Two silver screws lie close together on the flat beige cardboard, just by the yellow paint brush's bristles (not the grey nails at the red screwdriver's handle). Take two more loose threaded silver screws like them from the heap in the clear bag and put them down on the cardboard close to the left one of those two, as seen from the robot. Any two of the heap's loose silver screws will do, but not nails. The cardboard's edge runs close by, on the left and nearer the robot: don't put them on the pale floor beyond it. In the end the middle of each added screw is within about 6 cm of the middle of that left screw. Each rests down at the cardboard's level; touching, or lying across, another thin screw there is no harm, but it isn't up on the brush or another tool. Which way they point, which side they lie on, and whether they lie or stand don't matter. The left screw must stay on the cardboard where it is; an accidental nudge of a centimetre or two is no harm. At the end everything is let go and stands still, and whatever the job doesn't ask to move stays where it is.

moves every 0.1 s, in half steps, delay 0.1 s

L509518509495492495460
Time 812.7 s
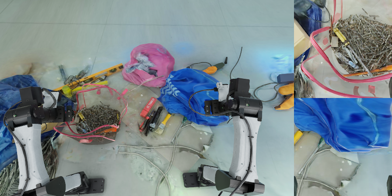C558 R579666340499589546600498506098 L401667331495588547600502507098

L519536519489486490460
L530558531482476485460
L533568537478468483460
L524552528484472487465
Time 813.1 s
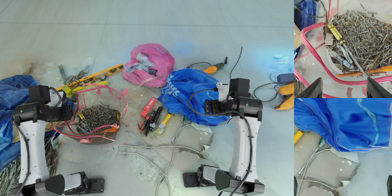C558 R579666340499589546600498506098 L405674335498592539599497513029

L522552528484468487485
L526556530484466487500
L525552526485472490500
L521562523483472491500
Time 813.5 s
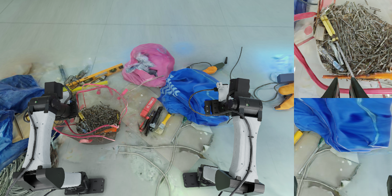C558 R579666340499589546600498506098 L410683339499596529596493527014

L521564523485472494500
L523572524483474493500
L520582517483478493500
L513584510486482496500
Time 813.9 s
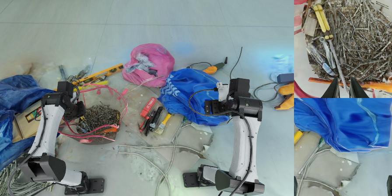C558 R579666340499589546600498506098 L413694343499598521592492539014

L511580506486486498500
L508556501490492499500
L506548501492494499500
L504542501
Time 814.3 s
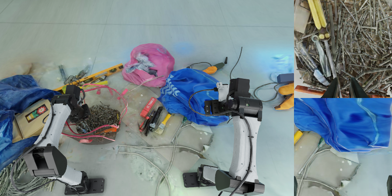C558 R579666340499589546600498506098 L414705344500599515590493544014

L504544501494498501500
L504540499494500501500
L504534501
L504528501496500501500
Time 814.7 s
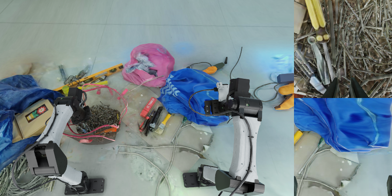C558 R579666340499589546600498506098 L414711343500599514589494545014

L504524501
L504524501
L504524501496500501500
L504524501
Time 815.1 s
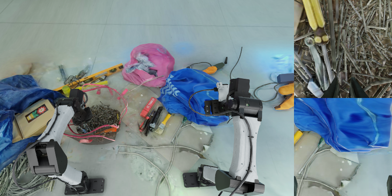C558 R579666340499589546600498506098 L414714343500599512589495545014

L504518501
L504512501
L504508501
L504508503
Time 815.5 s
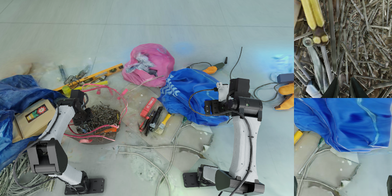C558 R579666340499589546600498506098 L414715343500599511589495545014

L504508503
L504506503
L504506501
hold
hold
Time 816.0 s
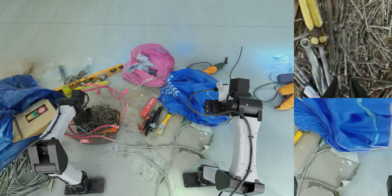C558 R579666340499589546600498506098 L414716343499599511589496545014

hold
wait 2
L501518504492500499500
L501532506486500498500
L503536508484500498500
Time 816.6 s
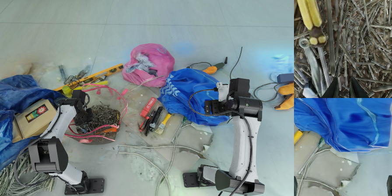C558 R579666340499589546600498506098 L414720343499600506589498545014

L502522512490500499500
L503508519496498499500
L504504515
L503508510494500497500
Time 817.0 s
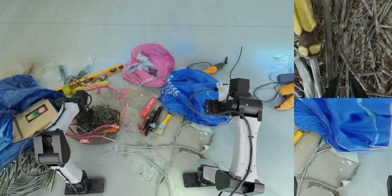C558 R579666340499589546600498506098 L415724344499600501589500545014

L499510506492500499500
L499514506492500499500
L498516502490500499500
L496516497490500499500
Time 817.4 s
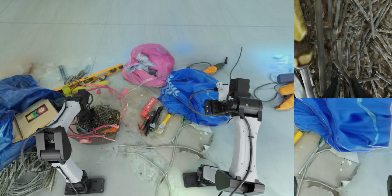C558 R579666340499589546600498506098 L415725346500600500589500545014

L497514495490500499500
L495512491492498501500
L495510491492498501500
L495512491492500501500
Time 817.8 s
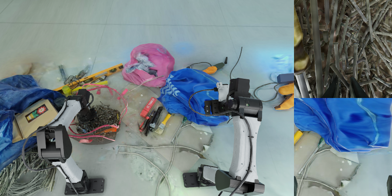C558 R579666340499589546600498506098 L415726347500600499589500545014

L495512491492500501500
L495512491492500501500
L495510491492500501500
L495510491492500501500
L495510491494500501500
L495510491494500501500
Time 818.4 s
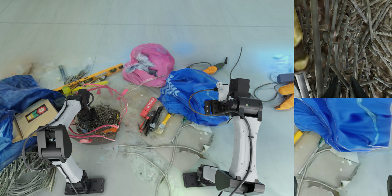C558 R579666340499589546600498506098 L415726347500600499589500545014

L495510491494500501500
L495510491494500501500
L495510491494500501500
L495516491494500501500
L495522491494500501500
L495522491494500501500
L496522489492500501500
L496522487492500501500
L496522487492500501500
L496522487492500501500
L496522487492500501500
L496522487492500501500
L496522487492500501500
L496522487492500501500
L496522487492500501500
L496522487492500501500
L496522487492500501500
L496522487492500501500
L496522487492500501500
L496522487492500501487
L496522487492500501487
L499522490492500497500
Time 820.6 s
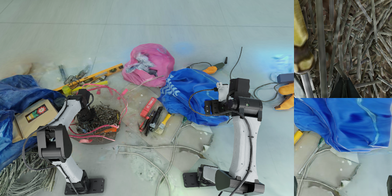C558 R579666340499589546600498506098 L414726346498600498589503545003

L501522490492500497500
L501522490492500497500
L501522490493500495500
L505500497505500497499
L508480503515500496499
L508448503525500498499
L507418505533500497499
L507420509529500496499
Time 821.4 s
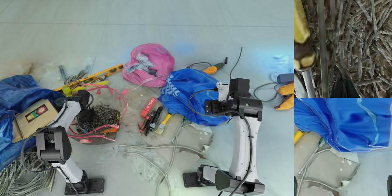C558 R579666340499589546600498506098 L414723345498600503589501545003

L506436511525500496499
L507464509515500496499
L507472507511500496499
L505472507511500496499
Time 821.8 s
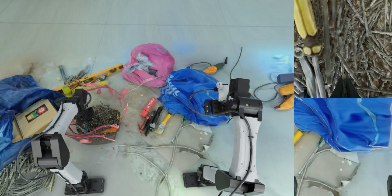C558 R579666340499589546600498506098 L414719346498600508589498545003

L505472509513500496499
L505472507510500497499
L503478507508500497499
L503488505
L503496505
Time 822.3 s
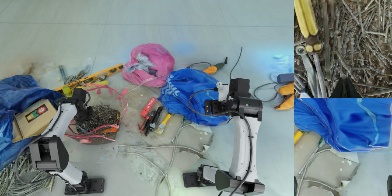C558 R579666340499589546600498506098 L415716346499599512589496545003

L501496504
L499496504
L499496504
L499496504
L499496504
L499496504
L499496504
L499496504
L500498502
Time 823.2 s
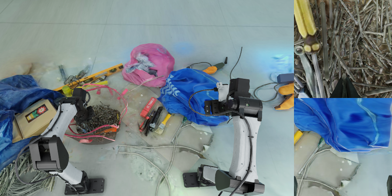C558 R579666340499589546600498506098 L415716347499599513589495545003

hold
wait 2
L498468498504500501499
L497436493
L508400487508500501499
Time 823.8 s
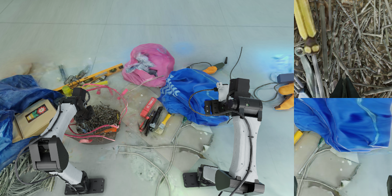C558 R579666340499589546600498506098 L415712347499599514589494545003

L520386485510500499499
L547414483507500497499
L567446484
L578474477497500495499
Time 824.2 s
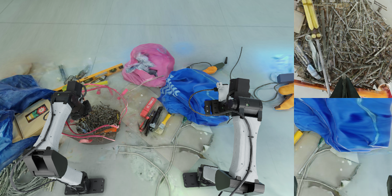C558 R579666340499589546600498506098 L421694345501598521590490543003

L551492483494498497499
L553494484496496497499
L563494481496496497499
L580494475495498495499
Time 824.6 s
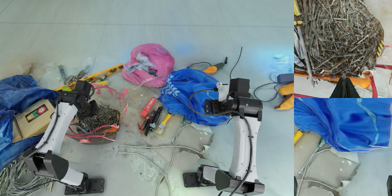C558 R579666340499589546600498506098 L432692343503598520590488542003

L553496482496496497499
L553500484494494497499
L563502481494494497499
L580504477492496497499
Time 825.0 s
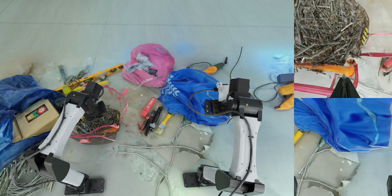C558 R579666340499589546600498506098 L443690340507598521590485542003

L555510484492496499499
L555518486490494499499
L563526485488496500499
L580530481486498500499
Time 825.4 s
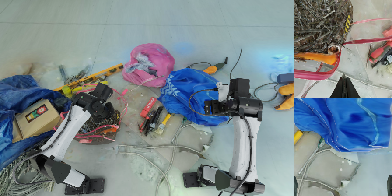C558 R579666340499589546600498506098 L454689337510597521589482542003

L555528486488496502499
L555532486488494502499
L563536485488496502499
L579542483488498502499
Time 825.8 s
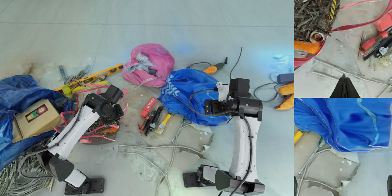C558 R579666340499589546600498506098 L465690335512598518589481542003

L556538490489496504499
L554544492491496505499
L560550491491496505499
L575560487489498504499
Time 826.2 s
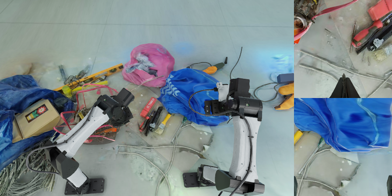C558 R579666340499589546600498506098 L476694333513598516589481542003

L550552491489498506499
L544558492489496508499
L548566493491496509499
L560582489489498508499
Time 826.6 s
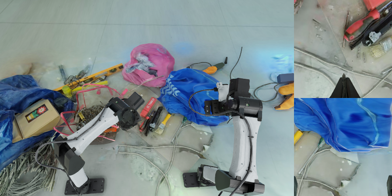C558 R579666340499589546600498506098 L485700331513598513588483543003

L538570487488498510499
L526578490488498512499
L524586489488498512499
L528606486486500516499
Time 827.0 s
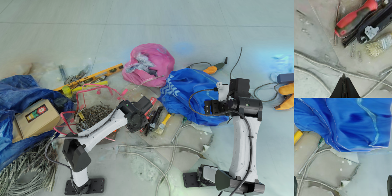C558 R579666340499589546600498506098 L492707331513598512588483544003

L515596480485500518499
L507602479483500520499
L509606479485500518499
L511616479483500520499
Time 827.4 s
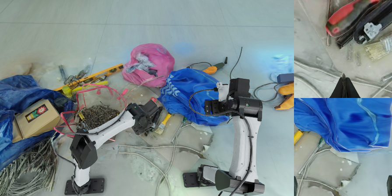C558 R579666340499589546600498506098 L497716331511599509588486545003

L502604474483500520499
L500594476485500518499
L499582480487500516499
L497584477487502516499
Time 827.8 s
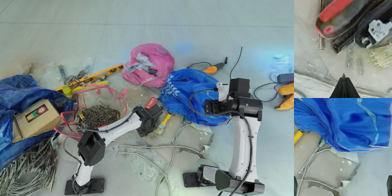C558 R579666340499589546600498506098 L500726330507600505589491545003

L495580477487502516499
L495570479488502514499
L493564479488500514499
L493562481490500513499
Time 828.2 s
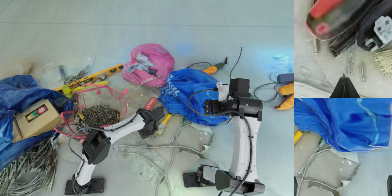C558 R579666340499589546600498506098 L501731329504600503589495545003

L496558483490502513499
L494556483490502513499
L494558483490502513499
L494546485492502511499
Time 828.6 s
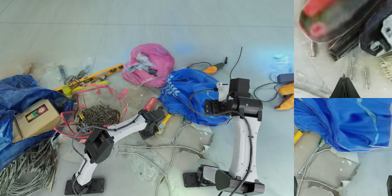C558 R579666340499589546600498506098 L502735329502600501589498545003

L496538485493502509499
L496534487495502509499
L496534487495502509499
L494534487495500509499
L494534489493500507499
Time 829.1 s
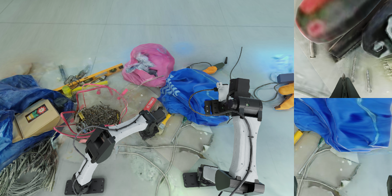C558 R579666340499589546600498506098 L502737328501600501589498545003

L493528491495500507499
L495518493497500506499
L497508495
L497502495
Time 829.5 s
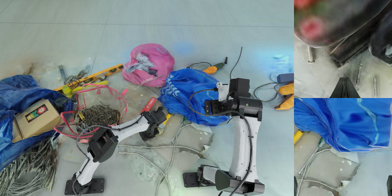C558 R579666340499589546600498506098 L502740327499600499589502545003

L496502499
hold
hold
L496502499
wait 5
L498502500500500500514
L498502500500500500508
L496502497
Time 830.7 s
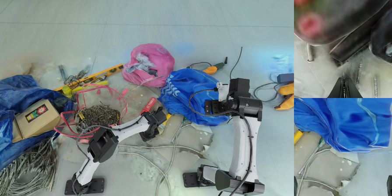C558 R579666340499589546600498506098 L502740327499600498589502545012

hold
hold
L502496502
L502496502
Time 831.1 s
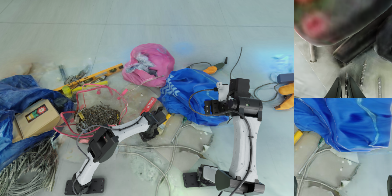C558 R579666340499589546600498506098 L501740327498600498589503545010

L502484502503500494500
L502472502505500491500
L502442502513500484500
L502412502518500476500
L488372512519512479500
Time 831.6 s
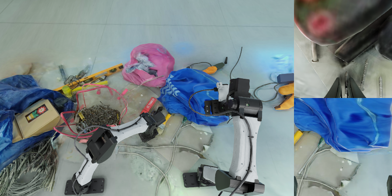C558 R579666340499589546600498506098 L501738326503600502589497545010

L471352522518522485500
L458348526516534490500
L453346542518538490500
L448352549522546491500
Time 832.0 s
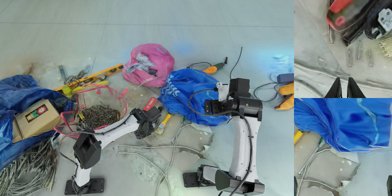C558 R579666339499589546600498506098 L495718328507600505593492535010

L442362548523552493500
L435386545523558497500
L431404544520560499500
L427422542520562503500
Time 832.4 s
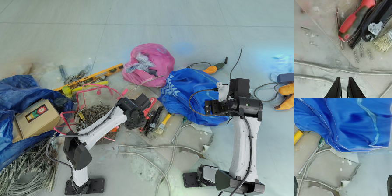C558 R579666339499589546600498506098 L484703334509599510599490513010

L427430542519562505500
L425436540519564505500
L425440540519564505500
L424444537519564507500
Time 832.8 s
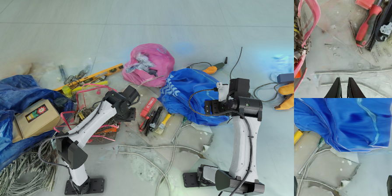C558 R579666339499589546600498506098 L471698340508599511599494487010

L424448535517564509500
L424454535517564509500
L424456537517564509500
L422460535517564509500
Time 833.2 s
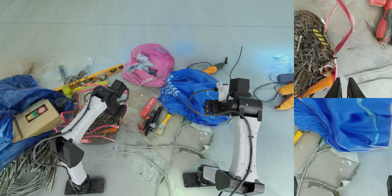C558 R579666339499589546600498506098 L458697346506599512592500461010

L422462533517564511500
L422464533517564511500
L423468531514564512500
L423474531514564512500
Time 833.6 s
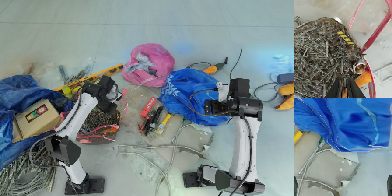C558 R579666339499589546600498506098 L445696351504599513578506438010

L422480533514564512500
L422490535512566514500
L422500535510566516500
L429522532506562515500
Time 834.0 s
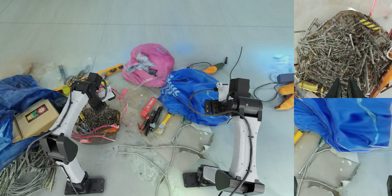C558 R579666339499589546600498506098 L432696357501598517558514420010

L435544529500556514500
L447554518494548511500
L464568509493536509500
L479576505493526505500
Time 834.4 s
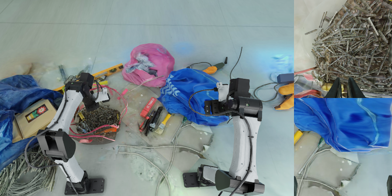C558 R579666339499589546600498506098 L423703361499598518539517409010

L486582500492518503500
L488564498492512501500
L490554497492508501500
L492546499496506499500
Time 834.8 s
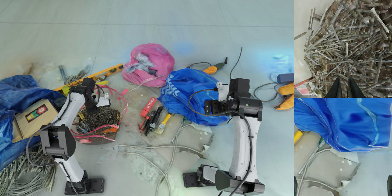C558 R579666339499589546600498506098 L422715361499599515533514407010

L494544499496504499500
L495542495494504499500
L494534497494504499500
L494528499
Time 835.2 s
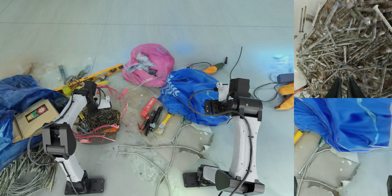C558 R579666339499589546600498506098 L422721361499599513532513406010

L494526501
L494524499
L494524497
L494524499
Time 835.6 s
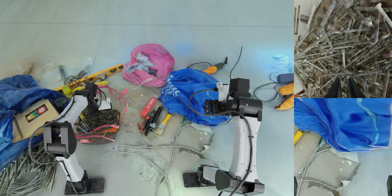C558 R579666339499589546600498506098 L422724361499599513532513406010

L494520499496502499500
L494514499
L494508499
L494506499
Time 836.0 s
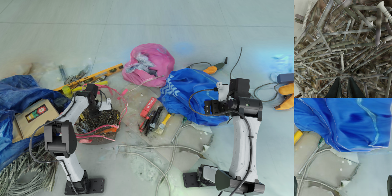C558 R579666339499589546600498506098 L422726361498599512531512406010

L494504499
L494504499
L496504499
L498504500
hold
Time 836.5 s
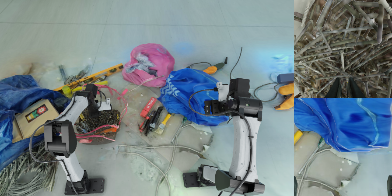C558 R579666339499589546600498506098 L421726361498599512531512406010

hold
hold
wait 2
L503516505492498497506
L507532509486496498506
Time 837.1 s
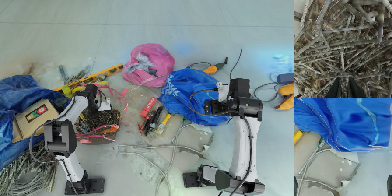C558 R579666339499589546600498506098 L421727361499599511531511405012

L508536515486496498500
L507524519490496499500
L507510521496494499500
L507500521
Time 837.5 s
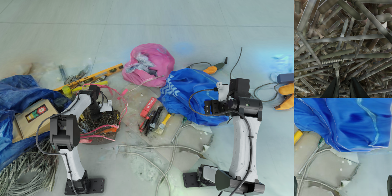C558 R579666339499589546600498506098 L421735361499600500531501405015

L508500515500496500500
L506506511498496500500
L507512509496496499500
L507516507494496501500
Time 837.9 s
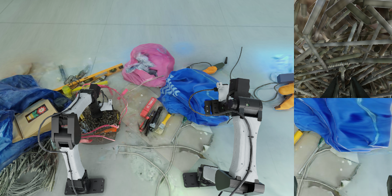C558 R579666339499589546600498506098 L421735362499600500531500405015

L507522507492496501500
L505522505492496501500
L506522501494496499500
L506522501
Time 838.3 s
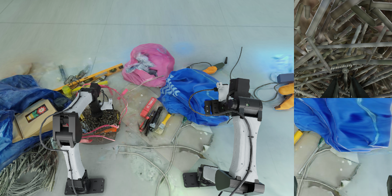C558 R579666339499589546600498506098 L421735363498600497531498405015

L506522499494496499500
L507522497494496499500
L506522499496496499500
L507522497496496499500
L507522497494496499500
L507522497494496499500
L507522497
L507522497496496499500
L507522497496496499500
L507522497494496499500
L507522497494496499500
L507522497496496499485
L507522497496496499485
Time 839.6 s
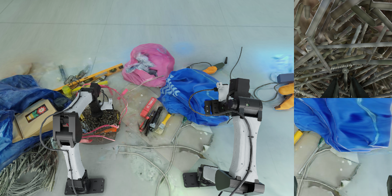C558 R579666339499589546600498506098 L421735363498600498531498405003

L507520495494496499500
L507520495494498499500
L507520495494498499500
L507520495494498499500
L505500497504498499499
L502478500516498498499
L502448498527498498499
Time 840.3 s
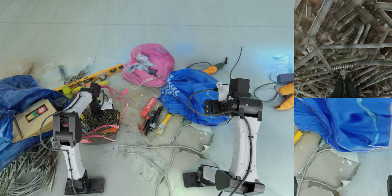C558 R579666339499589546600498506098 L421735363498600500532500405003

L502418500533498497499
L504420503527498498499
L503430508522498499499
L501458506512498500499
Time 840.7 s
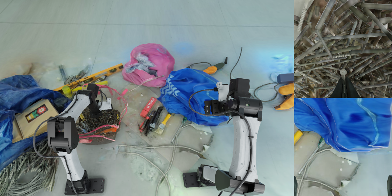C558 R579666339499589546600498506098 L421728363499599510532510406003

L501472504508498499499
L501472504508498499499
L501472504508498499499
L501472504508498499499
L502476502508498499499
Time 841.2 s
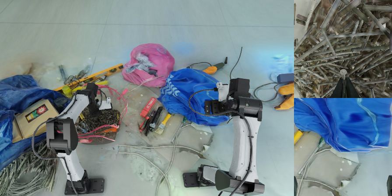C558 R579666339499589546600498506098 L421727363499599512533511406003

L502486502
hold
L500504498
L502504498
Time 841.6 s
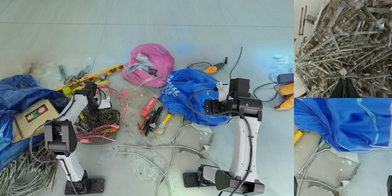C558 R579666339499589546600498506098 L421724363499599514533514407003

hold
hold
hold
L500466500500494498499
L500430498503486496499
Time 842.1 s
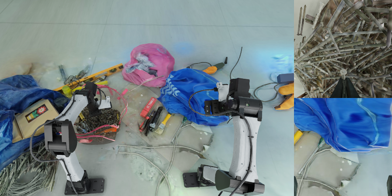C558 R579666339499589546600498506098 L421725363499599513534513407003

L504382503509476495499
L508346513517468494499
L529354506520458491499
L551380495516450488499
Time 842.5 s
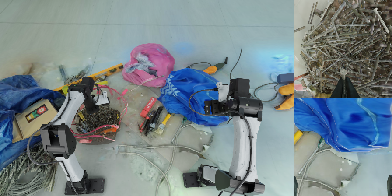C558 R579666339499589546600498506098 L421706361500599515547514413003

L574420480508450485499
L580442477504450484499
L561458483502458488499
L563464481502456488499
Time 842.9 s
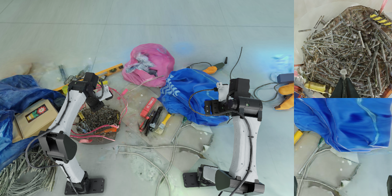C558 R579666339499589546600498506098 L433697356502599516566511425003

L570466478502456486499
L566468477504460488499
L568470476502460488499
L571472472500456488499
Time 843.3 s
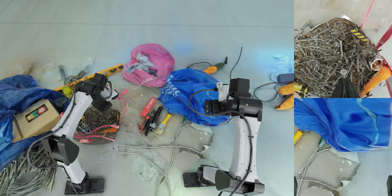C558 R579666339499589546600498506098 L444695352504599516579507439002

L566476475500460488499
L570478476502460488499
L573480472500458488499
L571480472500460488499
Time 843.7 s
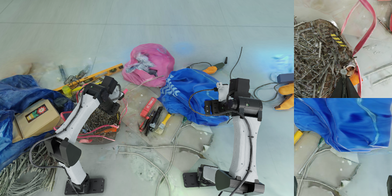C558 R579666339499589546600498506098 L456694347507599515589501454002

L571484472498458488499
L573486472498456488499
L571488474497460490499
L573498474495458491499
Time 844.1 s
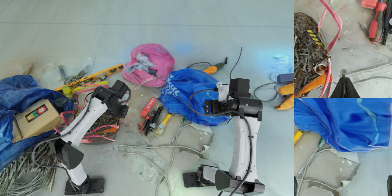C558 R579666339499589546600498506098 L468694341509599514595495471003

L574506475493456491499
L570514478491460493499
L574528480489458494499
L575536483489458494499
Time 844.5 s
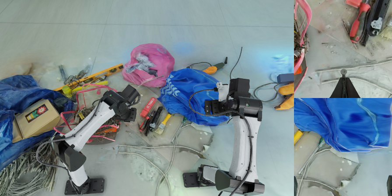C558 R579666339499589546600498506098 L478694335511599512599490489003

L575538483488460496499
L571546482486462496499
L571554484486462498499
L569562482486462500499
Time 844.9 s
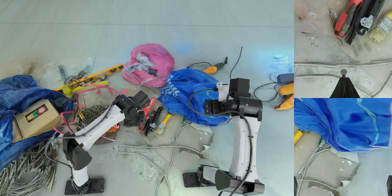C558 R579666339499589546600498506098 L490700332512599509599487508003

L551548485488472502499
L542556488488474502499
L540566492487476504499
L544584486485476508499
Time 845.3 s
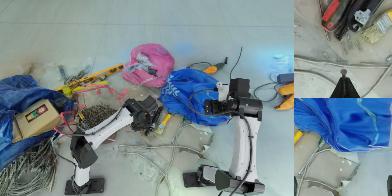C558 R579666339499589546600498506098 L497707330514599505596486522003

L533580483484482510499
L527586482484484510499
L525590483484484510499
L525600481482484514499
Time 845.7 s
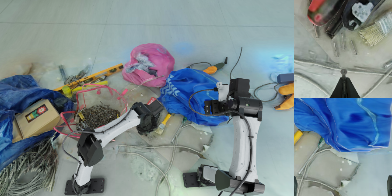C558 R579666339499589546600498506098 L503717328512599500594488532003

L519592479482486514499
L517582480484488512499
L516570484488490510499
L514568486488490510499
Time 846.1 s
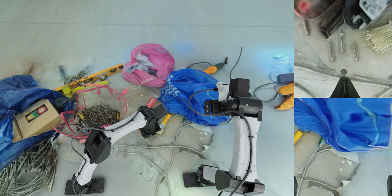C558 R579666339499589546600498506098 L506727326509599494592494539003

L514562486488492510499
L512554488491494509499
L513544492495496507499
L515538494495498505499
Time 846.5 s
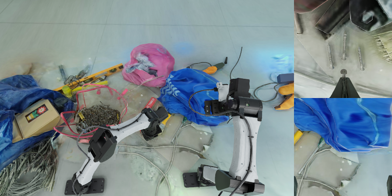C558 R579666339499589546600498506098 L507734324507599489590499543003

L513536494495498505499
L515536496497498506499
L516534498497498504499
L516530498
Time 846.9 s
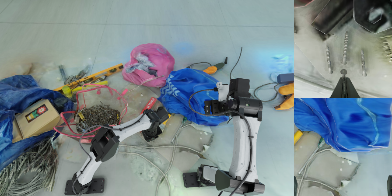C558 R579666339499589546600498506098 L508737323506599487589501545003

L512524500
L512518502
L510518501
L510518501
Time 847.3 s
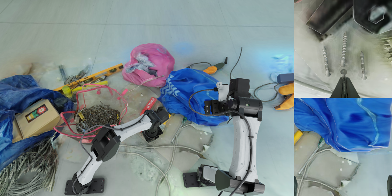C558 R579666339499589546600498506098 L508738323506599487589501546003

L510518501
L506514499
L504508501
hold
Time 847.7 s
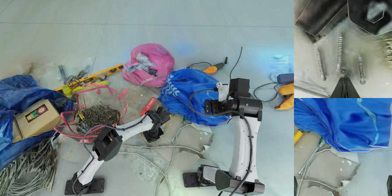C558 R579666339499589546600498506098 L510740323505599486589501545003

hold
hold
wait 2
L498500500500500502514
L498500500500500502508
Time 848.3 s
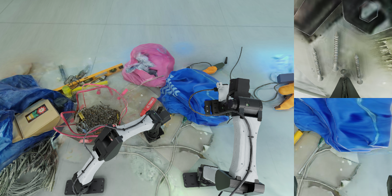C558 R579666339499589546600498506098 L510740323506599486589501545006

hold
hold
hold
hold
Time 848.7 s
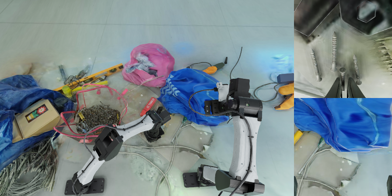C558 R579666339499589546600498506098 L510740324506599486589501545009

hold
L498488500503500496500
L500476500505498491500
L500446500513498484500
L496414497516498476500
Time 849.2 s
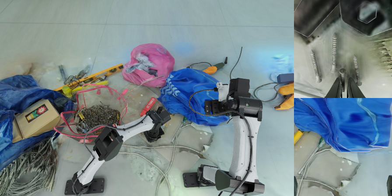C558 R579666339499589546600498506098 L510740323507599487589500545009

L506390487515498478500
L512388475510498485500
L515404464505500493500
L521408465503500492500
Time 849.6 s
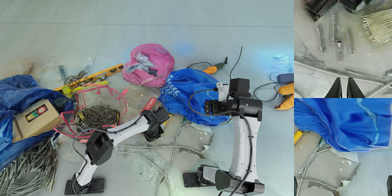C558 R579666339499589546600498506098 L511726320513599492589492545009

L519424483505498491500
L511442496506496489500
L502460502505496491500
L500466502505498493500
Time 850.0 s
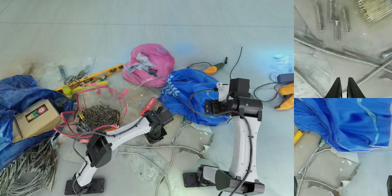C558 R579666339499589546600498506098 L514721317514599492589491545009

L500466502505500493500
L500466502505500493500
L498470502505500493500
L498480502
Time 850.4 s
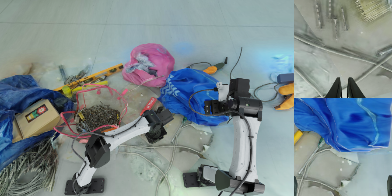C558 R579666339499589546600498506098 L514717317517598494588488545009

L496496501
L496508499
L496512499
L496512499
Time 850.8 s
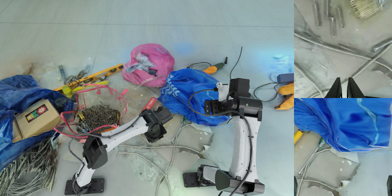C558 R579666339499589546600498506098 L514716317518598495588486545009

L496512499
L496510499
L496508499
L498508500
L498506500
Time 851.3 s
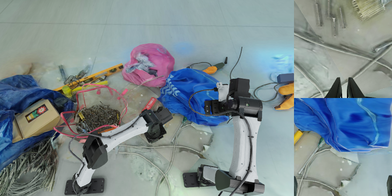C558 R579666339499589546600498506098 L514716317517598495588487545009

L500506500
L500506500
L500504500
L500504500
L500504500
L500504500
L500504500
hold
L500504500
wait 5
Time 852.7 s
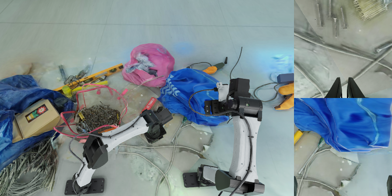C558 R579666339499589546600498506098 L514717317517598494588488545009

done
